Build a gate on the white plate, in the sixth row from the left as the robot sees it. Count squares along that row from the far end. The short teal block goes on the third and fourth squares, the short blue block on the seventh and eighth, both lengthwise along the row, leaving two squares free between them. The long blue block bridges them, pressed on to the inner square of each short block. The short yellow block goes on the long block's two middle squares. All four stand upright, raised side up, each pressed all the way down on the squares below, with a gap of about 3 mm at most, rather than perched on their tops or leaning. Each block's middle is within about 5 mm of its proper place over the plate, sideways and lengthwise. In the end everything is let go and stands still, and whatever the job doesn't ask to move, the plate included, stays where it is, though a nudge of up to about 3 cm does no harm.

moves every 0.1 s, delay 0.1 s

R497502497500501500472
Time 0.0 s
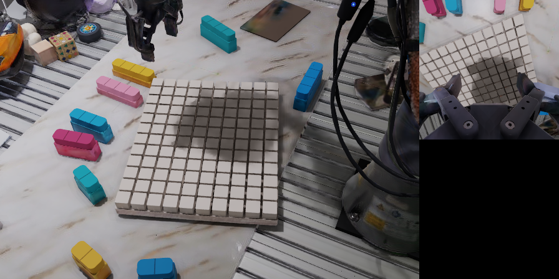C549 R469630423501600500454501411083e551505379

R494504493500501500472
R481514478500504500474
R469522465500507500489
R460531452500507500500
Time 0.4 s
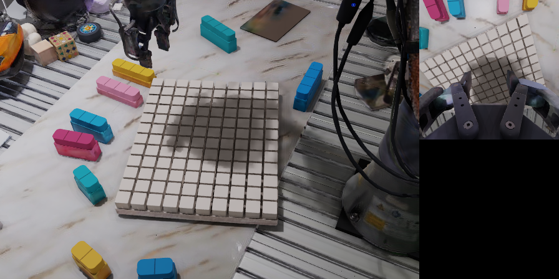C549 R460635414500600501445501416056e545508378

R456536448500508500500
R456539445499508499500
R456540446499508499500
R456540447500508500500
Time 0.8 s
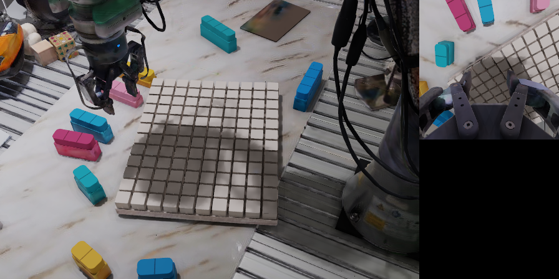C549 R444648396500600500435500424056e532514375

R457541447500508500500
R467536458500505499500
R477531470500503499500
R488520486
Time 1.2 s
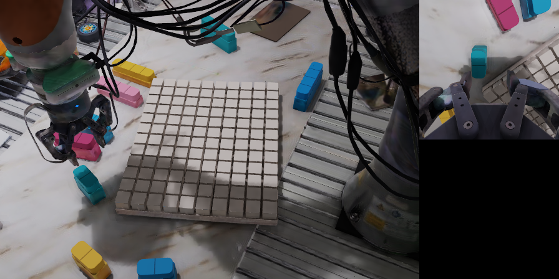C549 R430661380500600500428500431056e519522371

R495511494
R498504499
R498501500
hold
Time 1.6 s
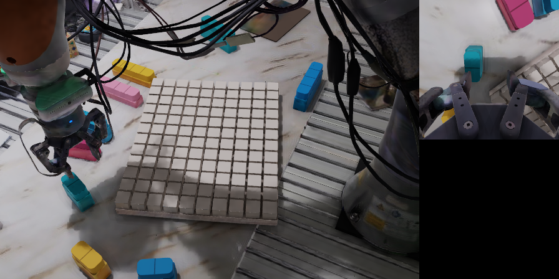C549 R429664378501600500428501431056e516524370

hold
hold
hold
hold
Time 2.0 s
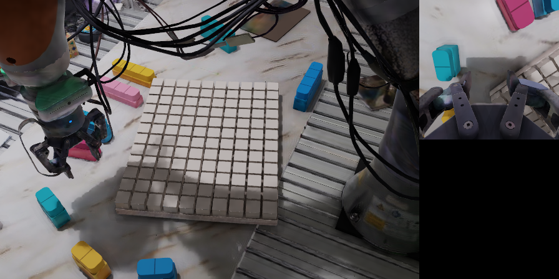C549 R429664378500600500428500431056e516525369

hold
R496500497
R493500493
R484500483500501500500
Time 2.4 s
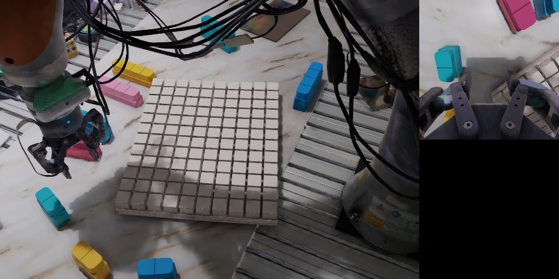C549 R427664377500600500427500431056e514526368

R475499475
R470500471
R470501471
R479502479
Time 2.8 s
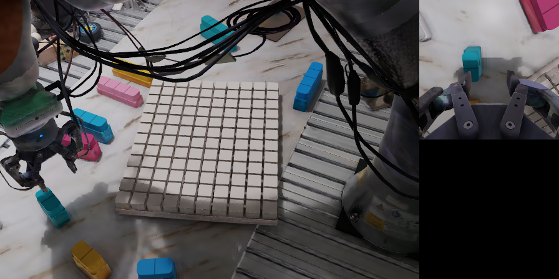C549 R415663366500600500426500432056e509532365

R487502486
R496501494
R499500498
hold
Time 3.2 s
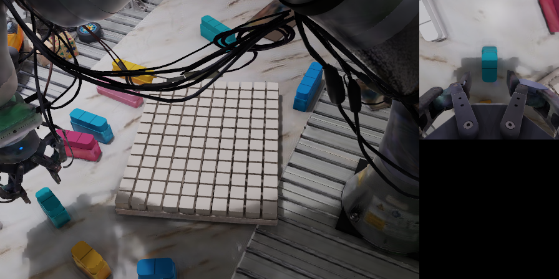C549 R413663364500600500427500432056e506535363

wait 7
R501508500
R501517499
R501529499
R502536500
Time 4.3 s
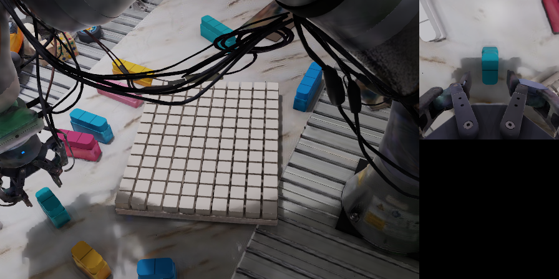C549 R412668364499600500427500432056e504537363

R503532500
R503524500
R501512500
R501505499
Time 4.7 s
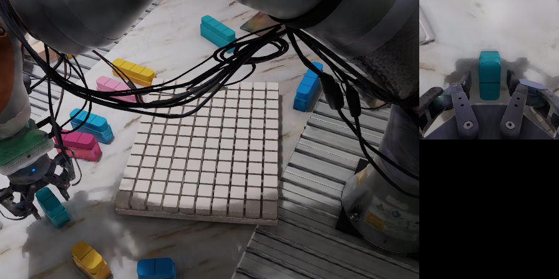C549 R413678364500600500427500432056e502540363

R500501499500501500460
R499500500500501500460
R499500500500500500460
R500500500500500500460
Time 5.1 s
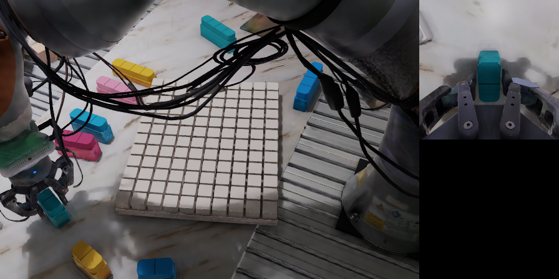C549 R413678364500600500426500432031e501540363

R500500500500500500470
R500500500500500500470
R500492500500500500470
R500484500
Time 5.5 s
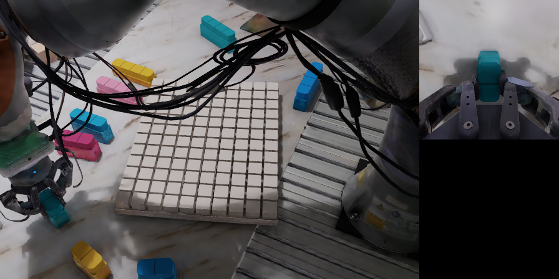C549 R414677363501600500426501432031e503539363

R499463500
R498444501
R505449507500497502490
R514463513500493502490
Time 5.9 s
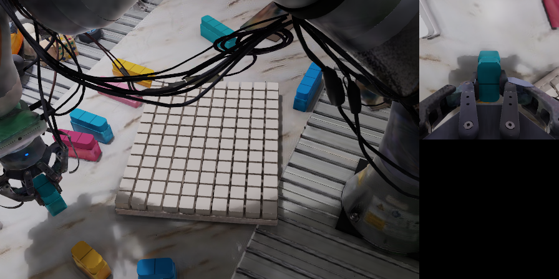C549 R416660364501600500429501430030e509532365

R537481527500488500490
R551492536500484500490
R561497541500483500490
R562497541500482501490
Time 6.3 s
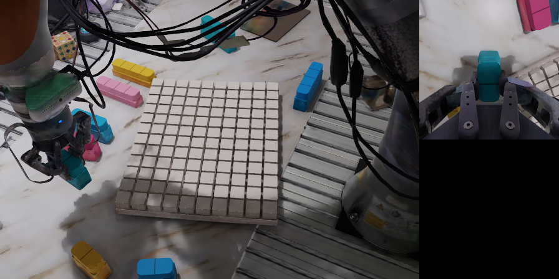C549 R436659378500600500450500414030e522520371

R563502542500482500490
R563507542500482500490
R563513541500482500490
R563515541500483500490
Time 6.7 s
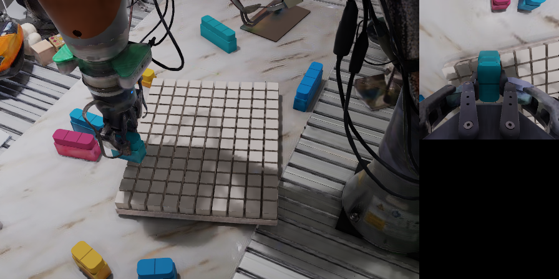C549 R457662392500600500474500403030e535512377

R551515533500487500490
R540513526500491500490
R521508513500495500490
R509504506
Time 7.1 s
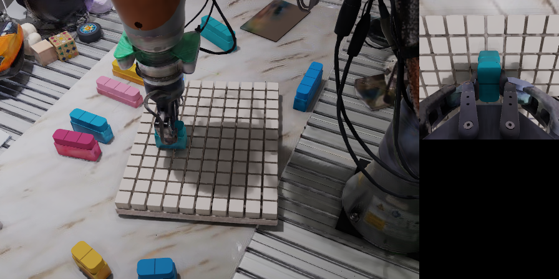C549 R474668402500600500489500401030e543509381

R501501502
hold
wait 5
R500500502
R501501504
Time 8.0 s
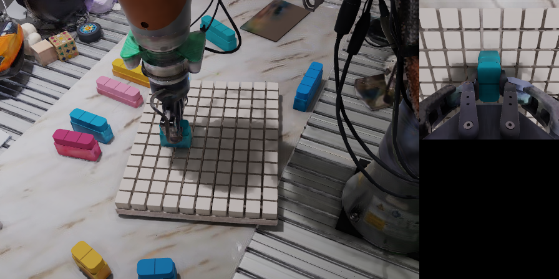C549 R474668403500600500489500401030e544509382

R501501503
R501502501
R501503500
R501504500
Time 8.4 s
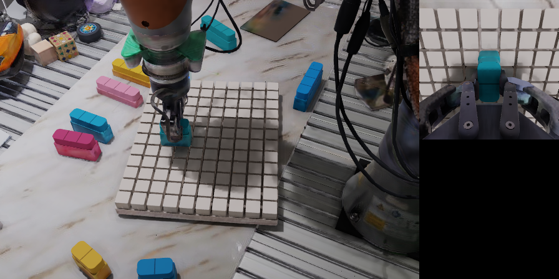C549 R474668404500600500489500401030e543509382

R501504500
R501505500
R501505500
R501505500
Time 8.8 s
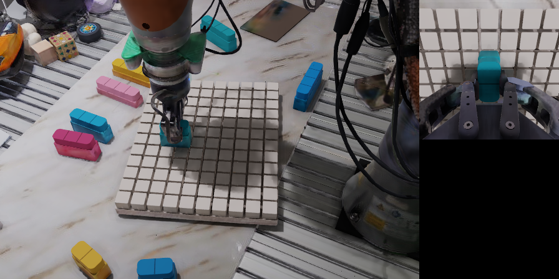C549 R474670404499600500489500401030e543509382

R501504500
R502505500
R502504500
R502502500
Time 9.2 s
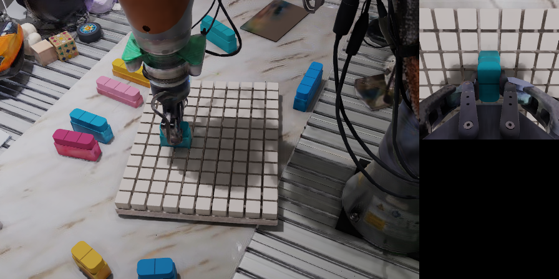C549 R474671404500600500489500401031e542509382

hold
R501502500
hold
hold
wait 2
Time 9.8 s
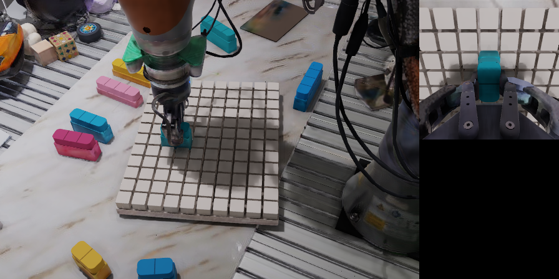C549 R474671404500600500489500401031e541510383

R500502500
R500505500
R500506500
R500505500
R500504500
R500504500
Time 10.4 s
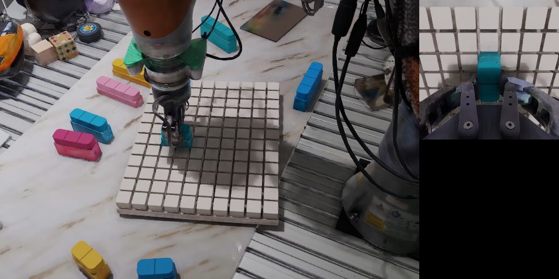C549 R474673404500600500489500401031e541510383

R500503499
R500502499
R500501499500499500526
R500501499500499500526
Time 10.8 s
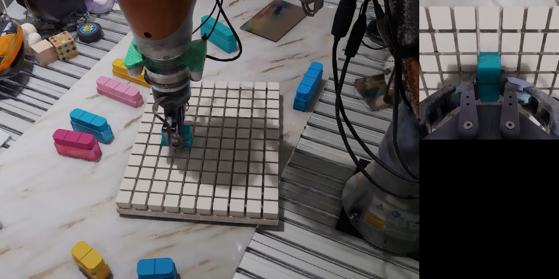C549 R474673404500600500489500401031e540510383

R500501499500500500526
R500501499500500500518
R499500500500500500507
hold
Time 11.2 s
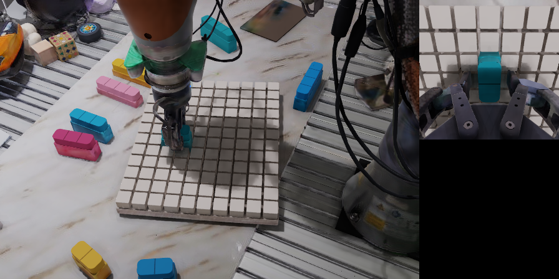C549 R474674404500600500489500401056e541510383

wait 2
R500492500
R500485500
R498469497
R497457494
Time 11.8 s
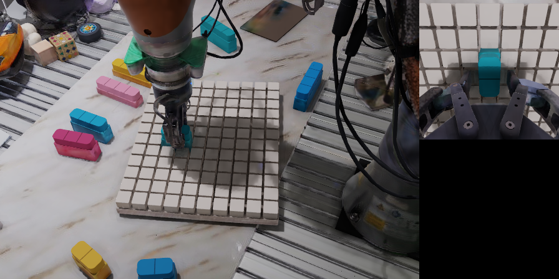C549 R476667403502600500489500401056e543509381

R493466475501498499500
R491481457500497498500
R492493437499494496500
R493497432500494495500
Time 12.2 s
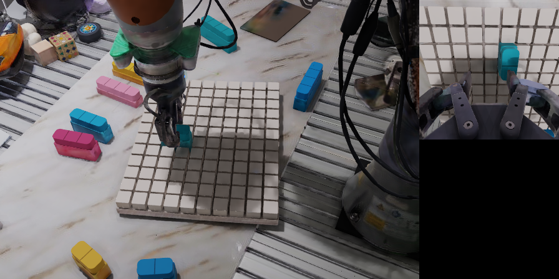C549 R473659385506600500492501400056e545507375

R492500427500494495500
R494502427499494494500
R495504428499494494500
R494505428500494494500
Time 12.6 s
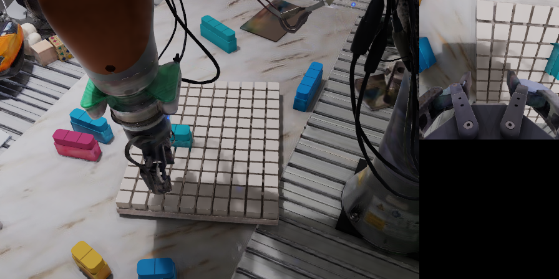C549 R471660360513599500497501400056e538510369

R495506428500494494500
R494508428499494494500
R496508443499495495500
R497507457499496497500
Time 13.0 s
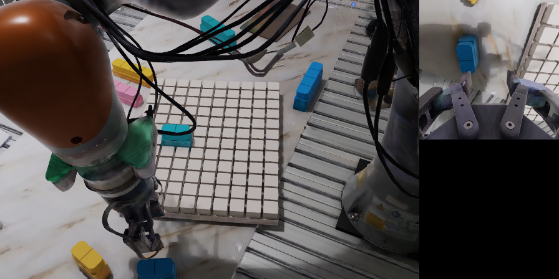C549 R469662334521598501504500400056e529515362

R499504478
R500502491
R500500498
hold
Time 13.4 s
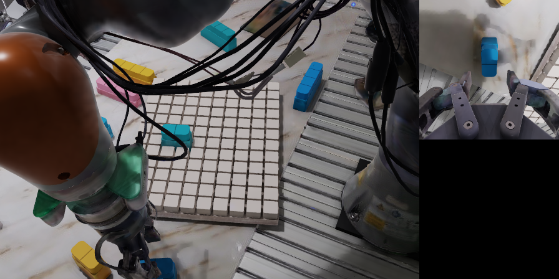C549 R469663328522598501506500400056e524518359

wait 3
R500508499
R500516499500501499500
R501527500
R501535501
R502530502
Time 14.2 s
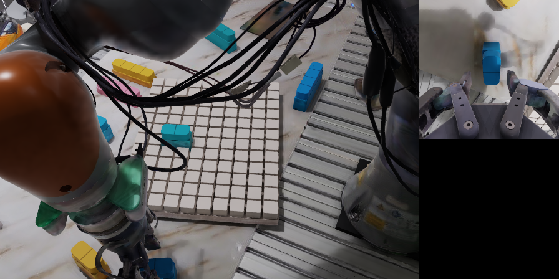C549 R468672328522598500505499400056e521521358

R503523502
R501512502
R501505501
R500502501501500500460
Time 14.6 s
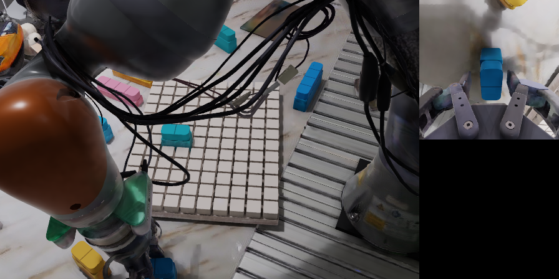C549 R469678328523597501505500400056e517523358

R499501501501499501460
R499500501500499500460
R499500501500500500460
R500500501500500500470
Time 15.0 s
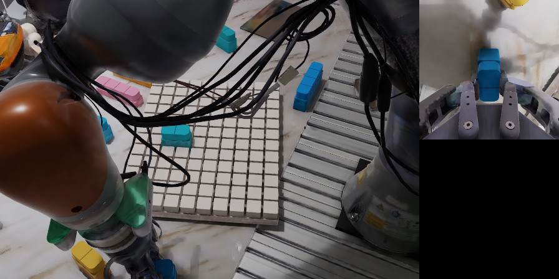C549 R469678328523597501505500400030e517523357

R500500500500500500470
R500500500500500500470
R500493500
R500486500
R499466500
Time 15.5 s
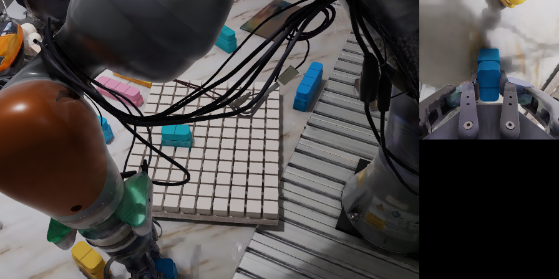C549 R470674329524597502505501400030e520521358

R498448499
R499448506
R503455515499501502490
R516474535500503501490
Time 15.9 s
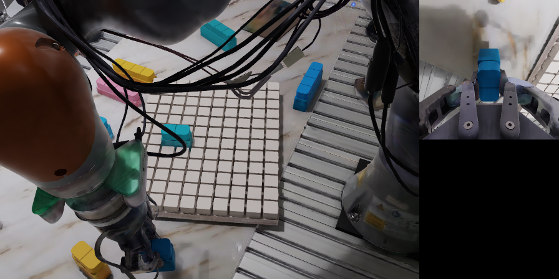C549 R471658331523597501505500400030e528515361

R525489550500504501490
R531497561500505500490
R532498564501505500490
R532501564501505500490
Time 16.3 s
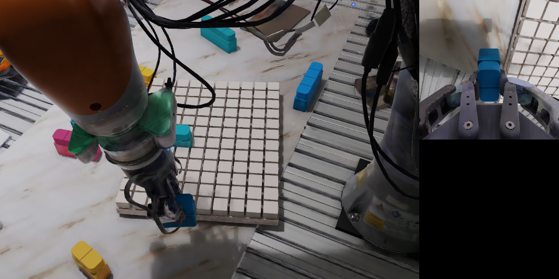C549 R482656353523597500500500400030e540509367

R532505563500505500490
R533510564500505500490
R534514564500506500490
R534517563501506500490
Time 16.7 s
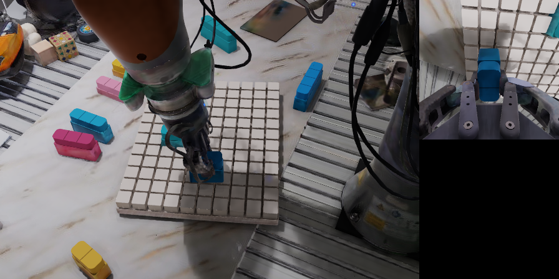C549 R496660381523597499495500400030e548506374

R534518562501505500490
R527516548500504499490
R521514536500504499490
R511510519
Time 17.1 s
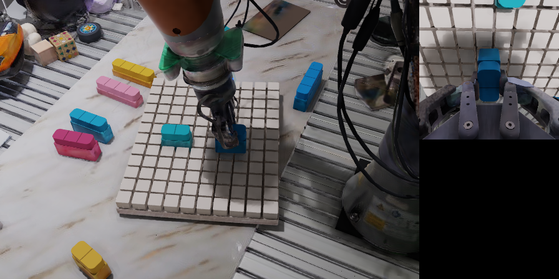C549 R504666398523597498491500400030e550505377

R506505507
R501502501
hold
hold
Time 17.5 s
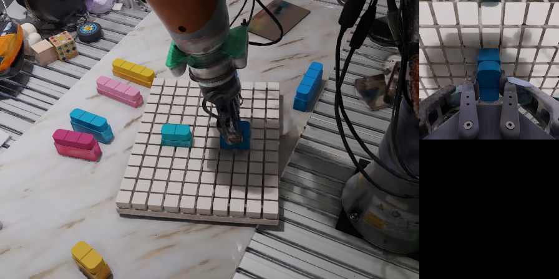C549 R506667400523597498490500401030e549506379

hold
R502501502
R502502503
R501503502
R501503501
R501503501
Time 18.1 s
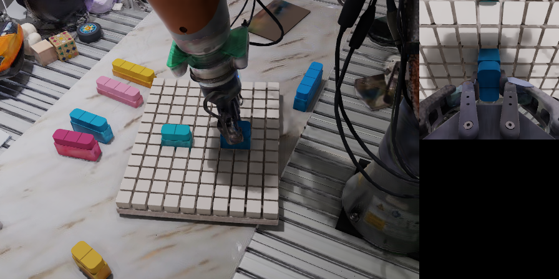C549 R506668400523597498490500401030e549506379

R501504501
R500504500
R501503500
R501503500
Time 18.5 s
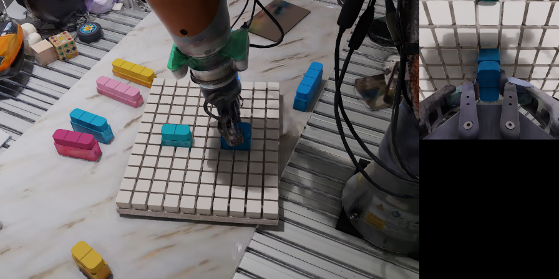C549 R506669401523597498490500401030e548506379

R501504500
R501504500
R501504500
R501503500
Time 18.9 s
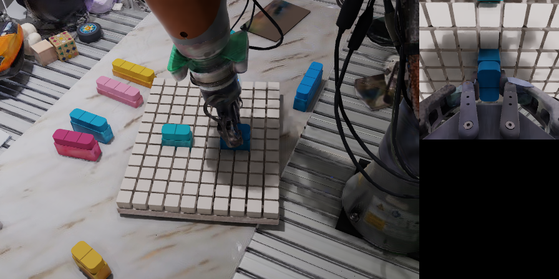C549 R506671401523597498490500401030e547507380

hold
hold
hold
R501502500
R501505500
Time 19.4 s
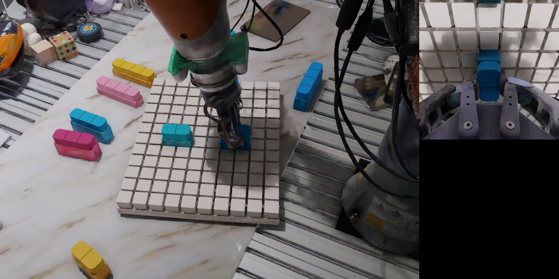C549 R506671401523597498490500401030e546507380

R501506500
R501505500
R501504500
R500503500
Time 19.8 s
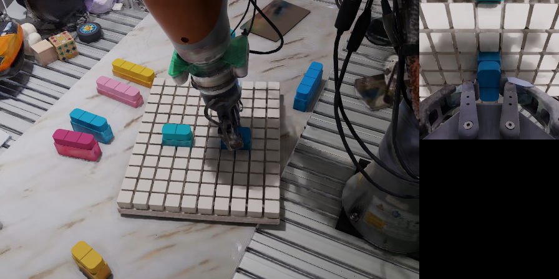C549 R506673401523597498490500401030e546508381

R500502500
R500502500
R500502500500500500526
R500502500500500500526
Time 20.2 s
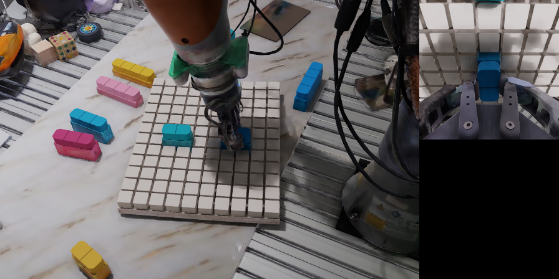C549 R506673401523597498490500401034e545508381

R500502500500500500526
R501501499500500500519
R500500500500500500508
hold
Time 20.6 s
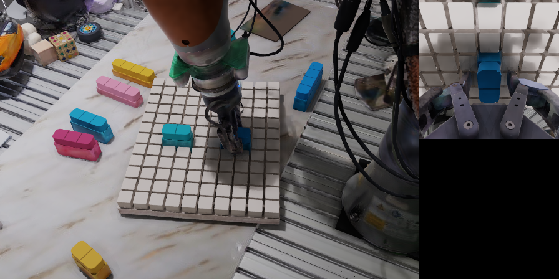C549 R507674401523597498490500401057e545508381

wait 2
R500492500
R500485500
R498471502500502501500
R499459503500503501500
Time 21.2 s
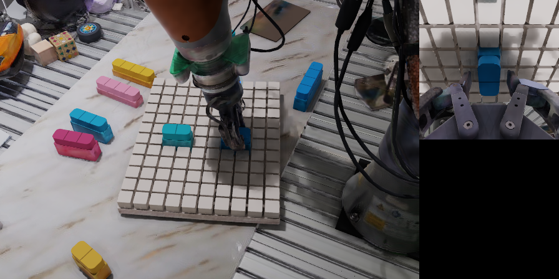C549 R508668400525597497489500401057e549506379

R505468511501512502500
R512483518501520502500
R523494525500527500500
R527498528500531500500
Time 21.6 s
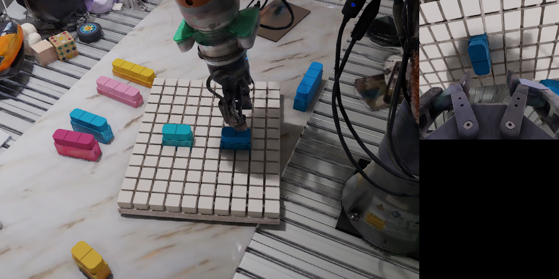C549 R512660406522597492465500406057e556504378

R529499530500532500500
R529499530500532500500
R528500531500533500500
R527500532500533500500
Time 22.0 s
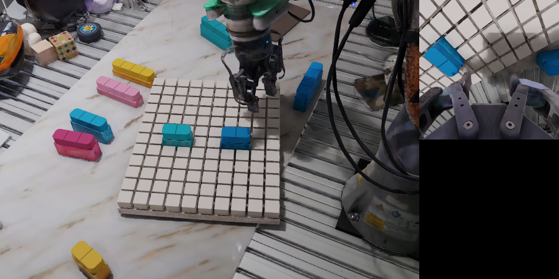C549 R524660420515597482422500437057e559503381

R528502531500533500500
R529503530500533500500
R530504529500532500500
R531504528501532500500
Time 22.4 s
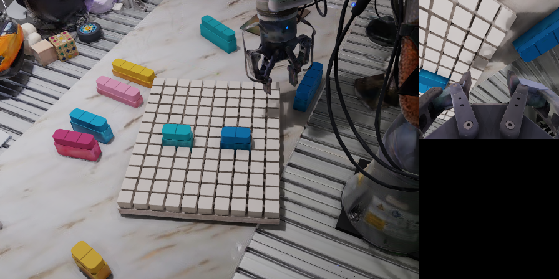C549 R534660430506597478404500473057e561504385

R530505528501533500500
R530505528500533500500
R530505528500532500500
R529504530500531500500
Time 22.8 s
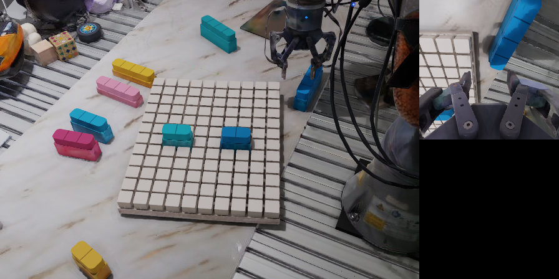C549 R545662441496597478402500520057e562505389

R523504524500524500500
R518504517500518500500
R509502509500509500500
R504501504500503500500
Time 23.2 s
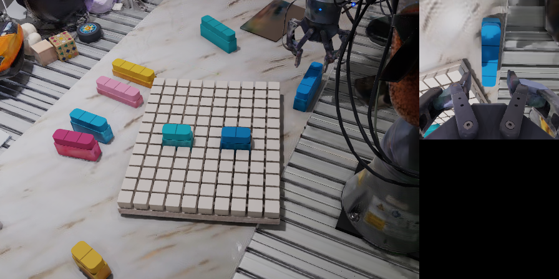C549 R552663448490597480411500545057e562506394

hold
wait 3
R499508501
R499516501
R500527499
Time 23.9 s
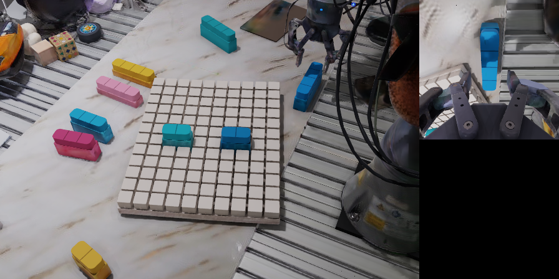C549 R552666449489597480411500545057e561507397

R501535498
R502531496
R502523495
R501512497
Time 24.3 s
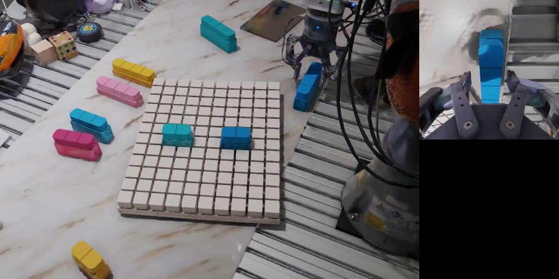C549 R552678449490597480411500545057e557511404

R500504497
R500501499500500500460
R500500499500500500460
R499500499500500500460
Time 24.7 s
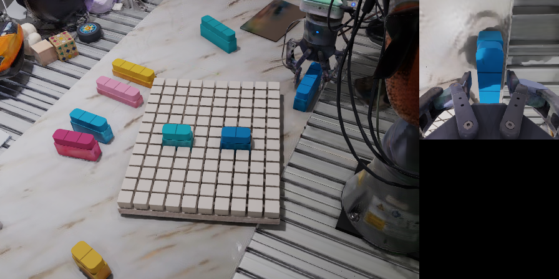C549 R552678449490597480411500546036e557511405

R499500499500500500460
R500500499500500500469
R500500499500500500469
R500492499500500500469
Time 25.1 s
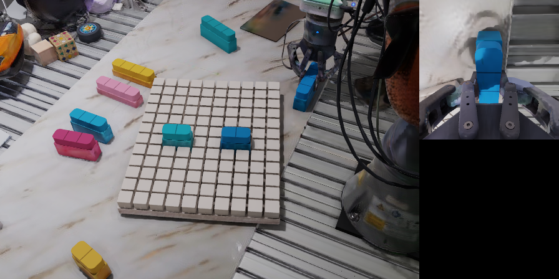C549 R552678448490597480411500546031e557511404

R500485499
R499464501
R499446502
R491448502502494501490
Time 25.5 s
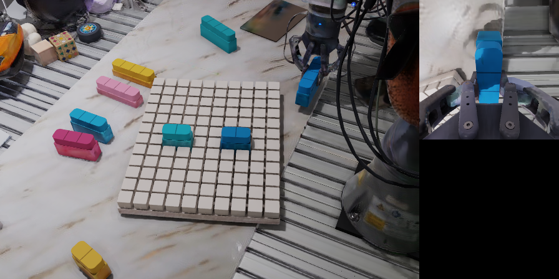C549 R553666446491597478411502546031e560508397

R485458498502488501490
R473477486501479501490
R464490479501471501490
R460497471501466500490
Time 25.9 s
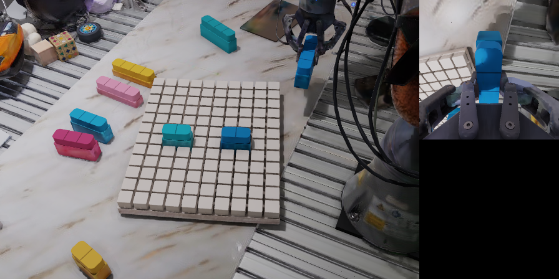C549 R542656441497597478401500514031e563504386

R459498469500466500490
R458499469500466501490
R459500470500465500490
R459500471500465500490
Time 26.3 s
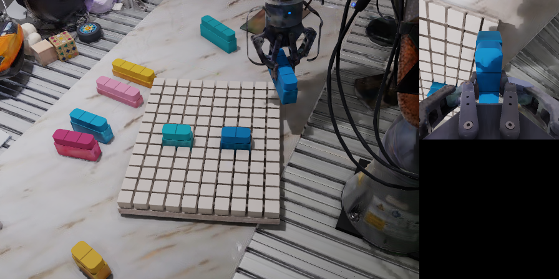C549 R529656430507597479404500471031e561503383

R458501470500465500490
R459502469500466500490
R459503469500466500490
R460503469500465500490
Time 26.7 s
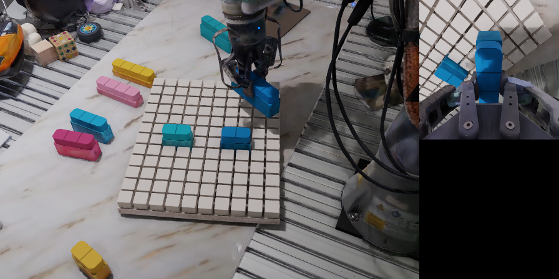C549 R510656417517598486434500425031e555504381

R460503469500465500490
R460503469500466500490
R460503469500466499490
R467503474500473499490
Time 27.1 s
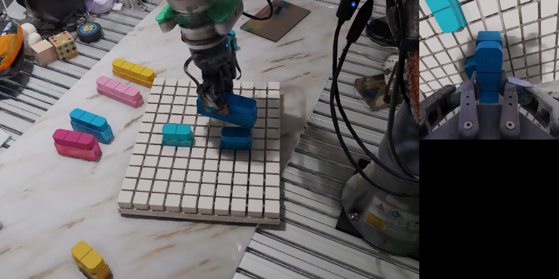C549 R497657408521598495472501404031e549506380

R474503479499480500490
R488502490499489500490
R495501496500496500490
hold
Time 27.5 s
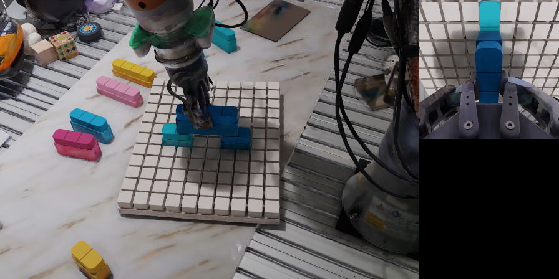C549 R490658402522598498490500401031e545508380

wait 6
R500502501
R499505501
R499505501
R500504501
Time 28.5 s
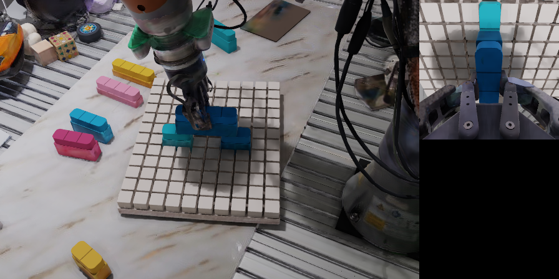C549 R490660402522598498490500400031e544508380

R500503501
R500504501
R500504501
R501504500
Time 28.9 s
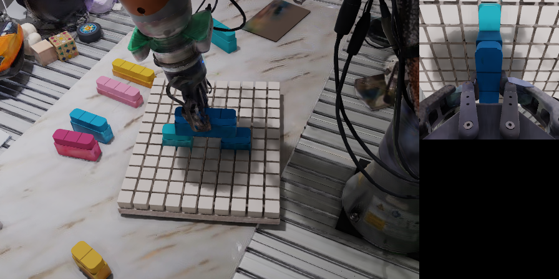C549 R490661402522598498490500400031e543508380

R501504500
R501504500
R501502500
R501501500
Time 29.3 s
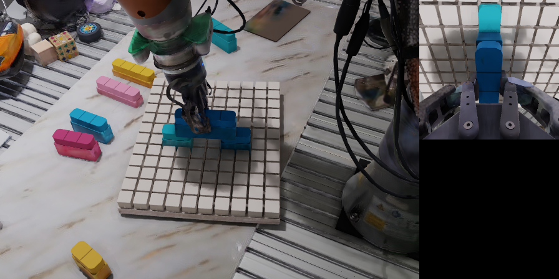C549 R489662402522598498490500400031e543509381

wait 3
R501503500
R501505500
R501506500
R501505500
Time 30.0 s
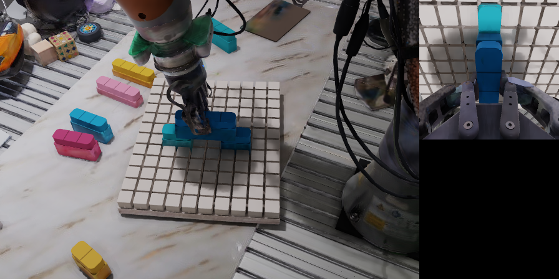C549 R489663402522598498490500400031e542509381

R501504500
R501504501
R501503501
R501502500
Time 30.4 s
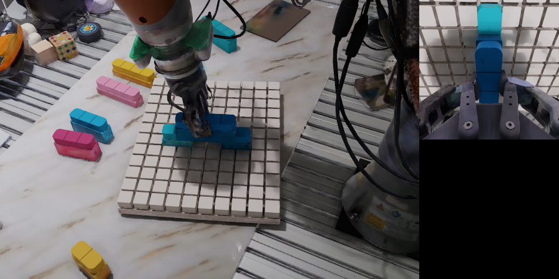C549 R489664402522598498490500400031e541510381

R501501500500500499526
R501501500500500499526
R501501501500500500526
R501500501500501500518
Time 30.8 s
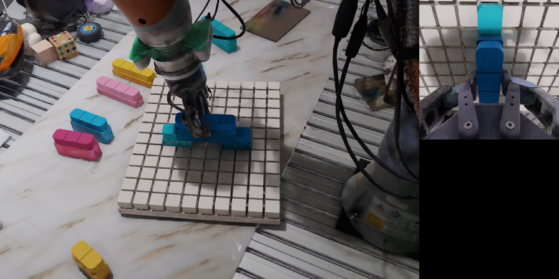C549 R490665402522597498491500400049e541510381

R500499501500501500507
hold
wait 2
R500493500
R500487500
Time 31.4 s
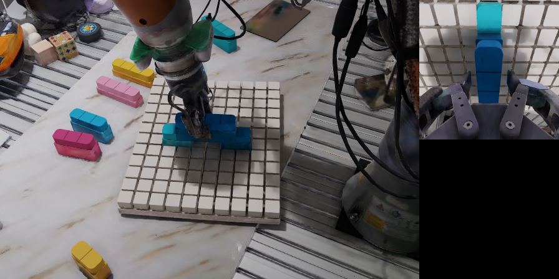C549 R490664402523597498490500400057e542509381

R496471498
R494459496
R481468482501504503500
R471482468502507505500
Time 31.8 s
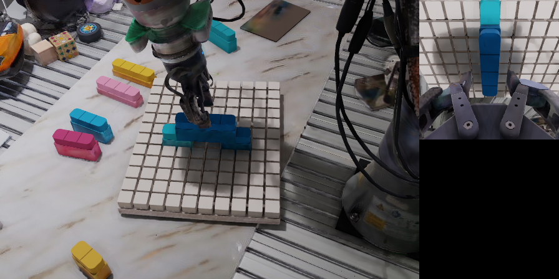C549 R486652398521598498484501401057e545507377

R465493454502508505500
R459497447502510505500
R457501443501510505500
R458503442501510505500
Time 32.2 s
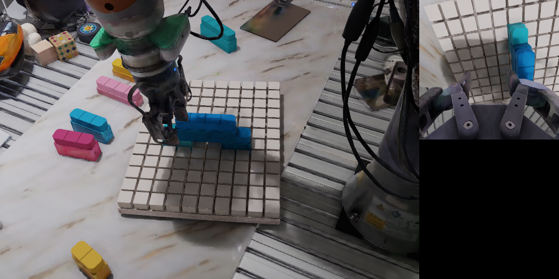C549 R471650378514599497466502406057e542508372

R458508443502510504500
R458511442502509504500
R459517442501509505500
R459519443501510505500
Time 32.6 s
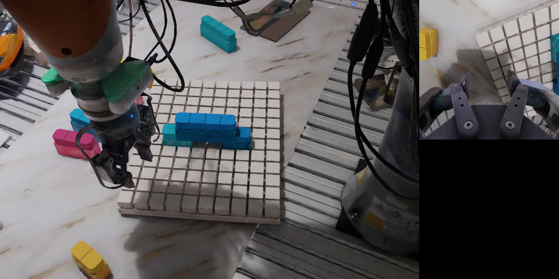C549 R455654359507600498452502412057e534512366

R461520444502510504500
R461521445502509504500
R470519457502506503500
R479517469501505502500
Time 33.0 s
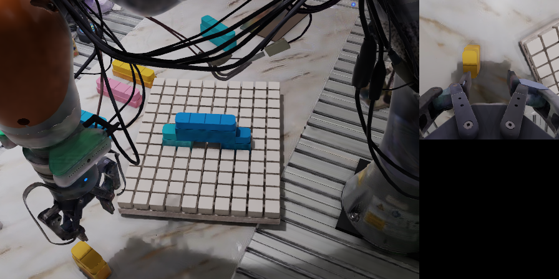C549 R441661338501600500440501420057e525518358

R489511484
R496506494
R498502499
R498501499
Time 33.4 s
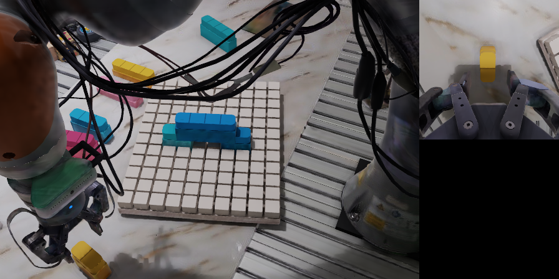C549 R438663335501600500438500422057e521521354

R499501498
hold
hold
hold
hold
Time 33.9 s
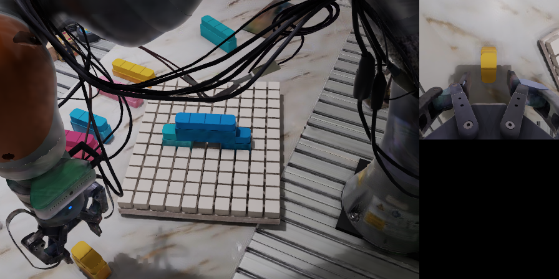C549 R438663335500600500438500422057e520521354

hold
R500508500
R500517500
R502529500
R503536501
R504532501
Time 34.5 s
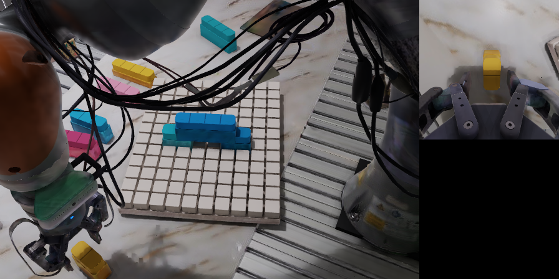C549 R436673334499600499437499422057e517524353

R504524502
R503512501
R503505501
R501501501501500500460
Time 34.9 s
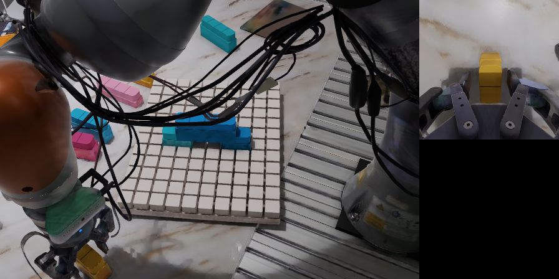C549 R437678334500600500437500422057e514527353

R501500501501500500460
R501500500500499500460
R501500501500499500460
R501500501500500500469
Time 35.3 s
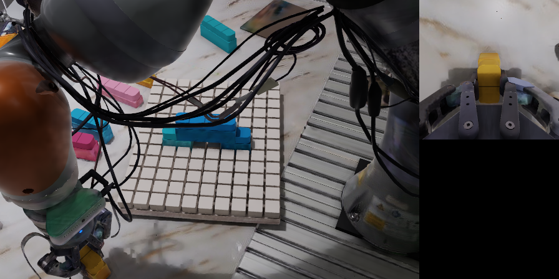C549 R437679334500600500438500422031e515526352

R501500501500500500469
R501493501500500500469
R500485500
R499463500
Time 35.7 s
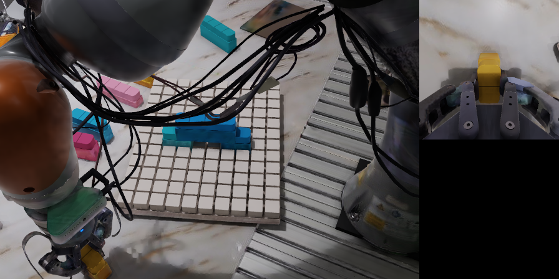C549 R439675335501600501438501422031e518524353

R498445499
R501435507499498502490
R508435516499496502490
R523453535500492501490
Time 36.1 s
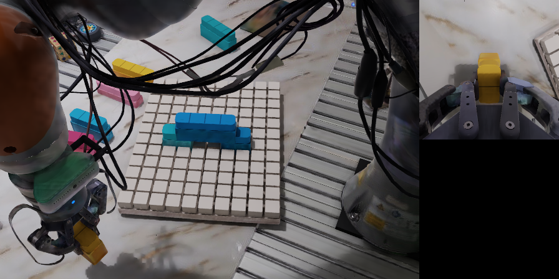C549 R441655338501600500440501420031e526517357

R533470547500489501490
R542486556500489500490
R542493558500489501490
R544497558500489501490
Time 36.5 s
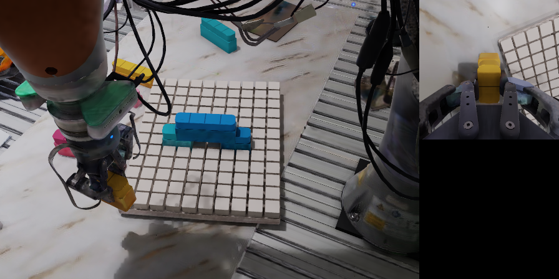C549 R458649361501600501459501409031e544507365

R545498558500489501490
R544499558500489501490
R544500558500489500490
R544500558500490500490
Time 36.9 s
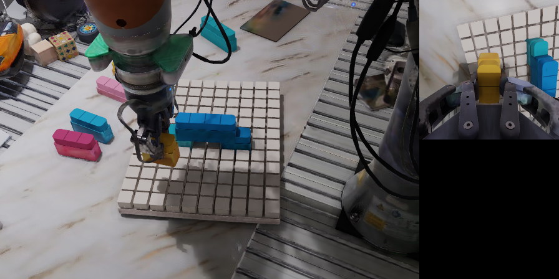C549 R474649381500600501477501403031e556503369

R543501558500490501490
R535501547500493501490
R527501536500496500490
R513500519
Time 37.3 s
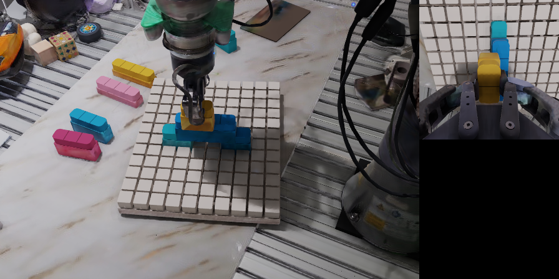C549 R489650400500600500490500400031e564501371

R505499508
hold
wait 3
R500500502
R501501502
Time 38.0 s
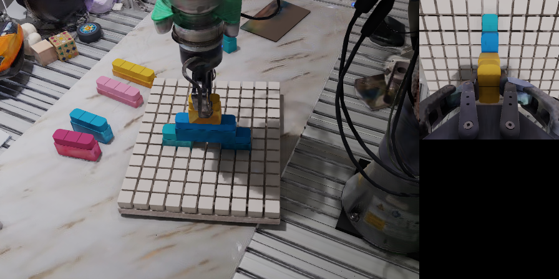C549 R490650402500600500490500401031e565501371

R501502502
R501503501
R501504500
R501504500
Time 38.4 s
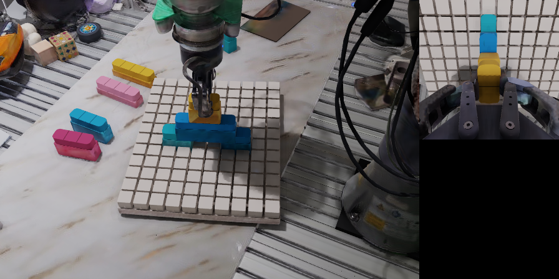C549 R490651403500600501490501401031e565501372

R501504500
R501504500
R501505500
R501505500
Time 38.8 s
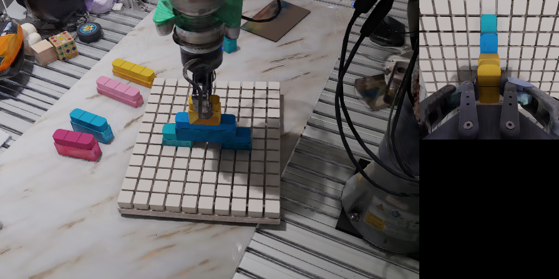C549 R490652403499600501490501401031e564501372

R501503500
R501502500
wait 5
R500503500
R500505500
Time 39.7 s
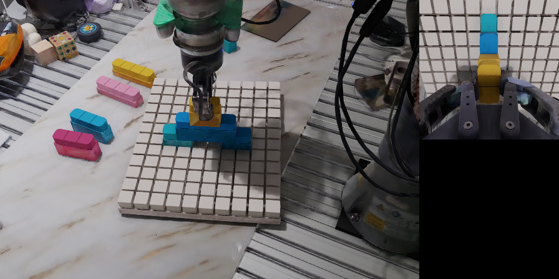C549 R490653403500600500490500401031e563501372

R500505500
R500504500
R500504500
R500504500
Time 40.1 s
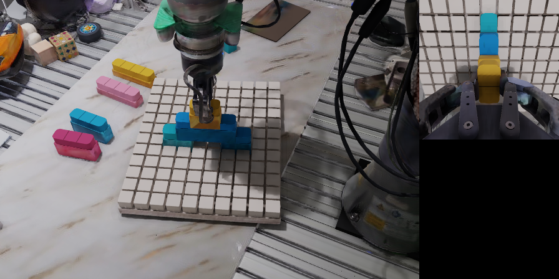C549 R490655403500600500490500401031e563501373

R500502500
R500501500
R500501500500499501526
R500501500500499501526
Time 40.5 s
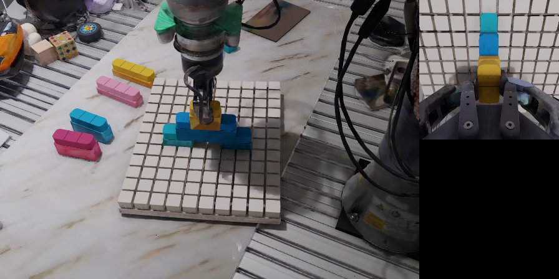C549 R490655403499600500490500400034e562501373

R500501500500500500526
R500500500500500500518
R500500500500500500507
hold
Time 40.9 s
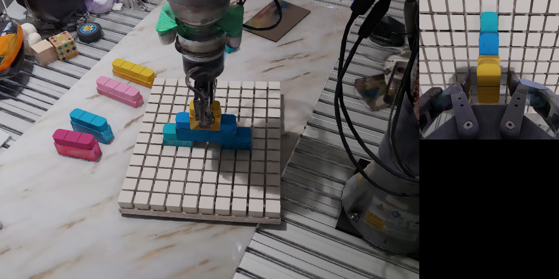C549 R490656403499600500491500400057e563501373

hold
R499494500
R500489500
R499475500
R498464500
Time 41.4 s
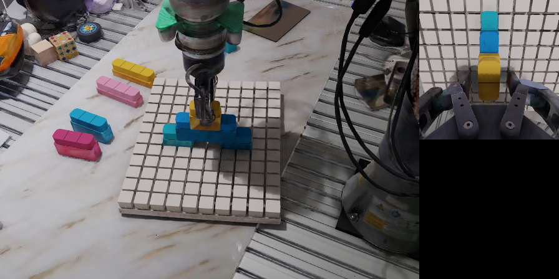C549 R491650402501600500490500400057e566501371

R496458502
R496457501
R496468501
R496480501
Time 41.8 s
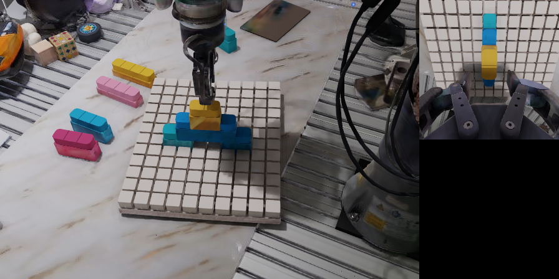C549 R491637403500600500490500400057e572500369

R498491500
R499496500
hold
hold
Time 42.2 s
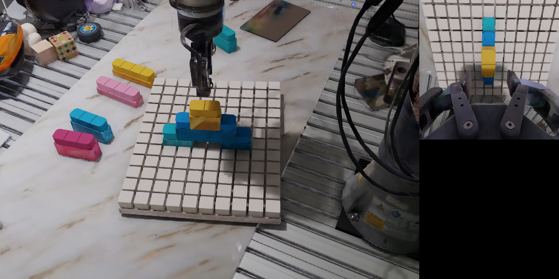C549 R490635403500600500490500400057e574500368

hold
hold
hold
hold
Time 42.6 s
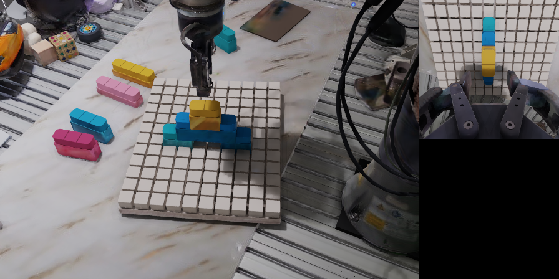C549 R490634403500600500490500400057e574499368

hold
hold
hold
hold
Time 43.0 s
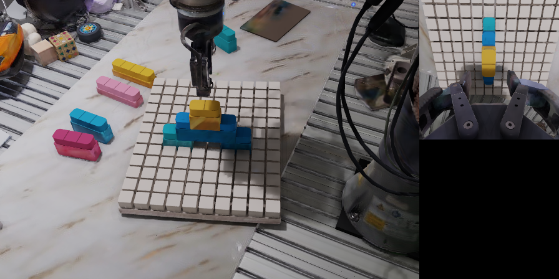C549 R490634403500600500490500400057e574499368

hold
hold
hold
hold
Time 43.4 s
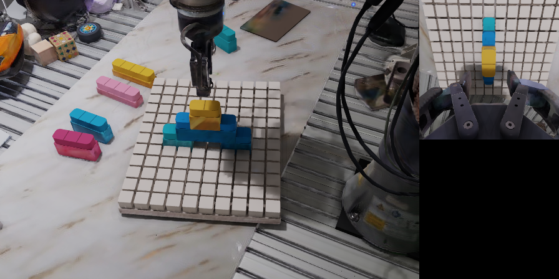C549 R490634403500600500490500400057e574499368

done
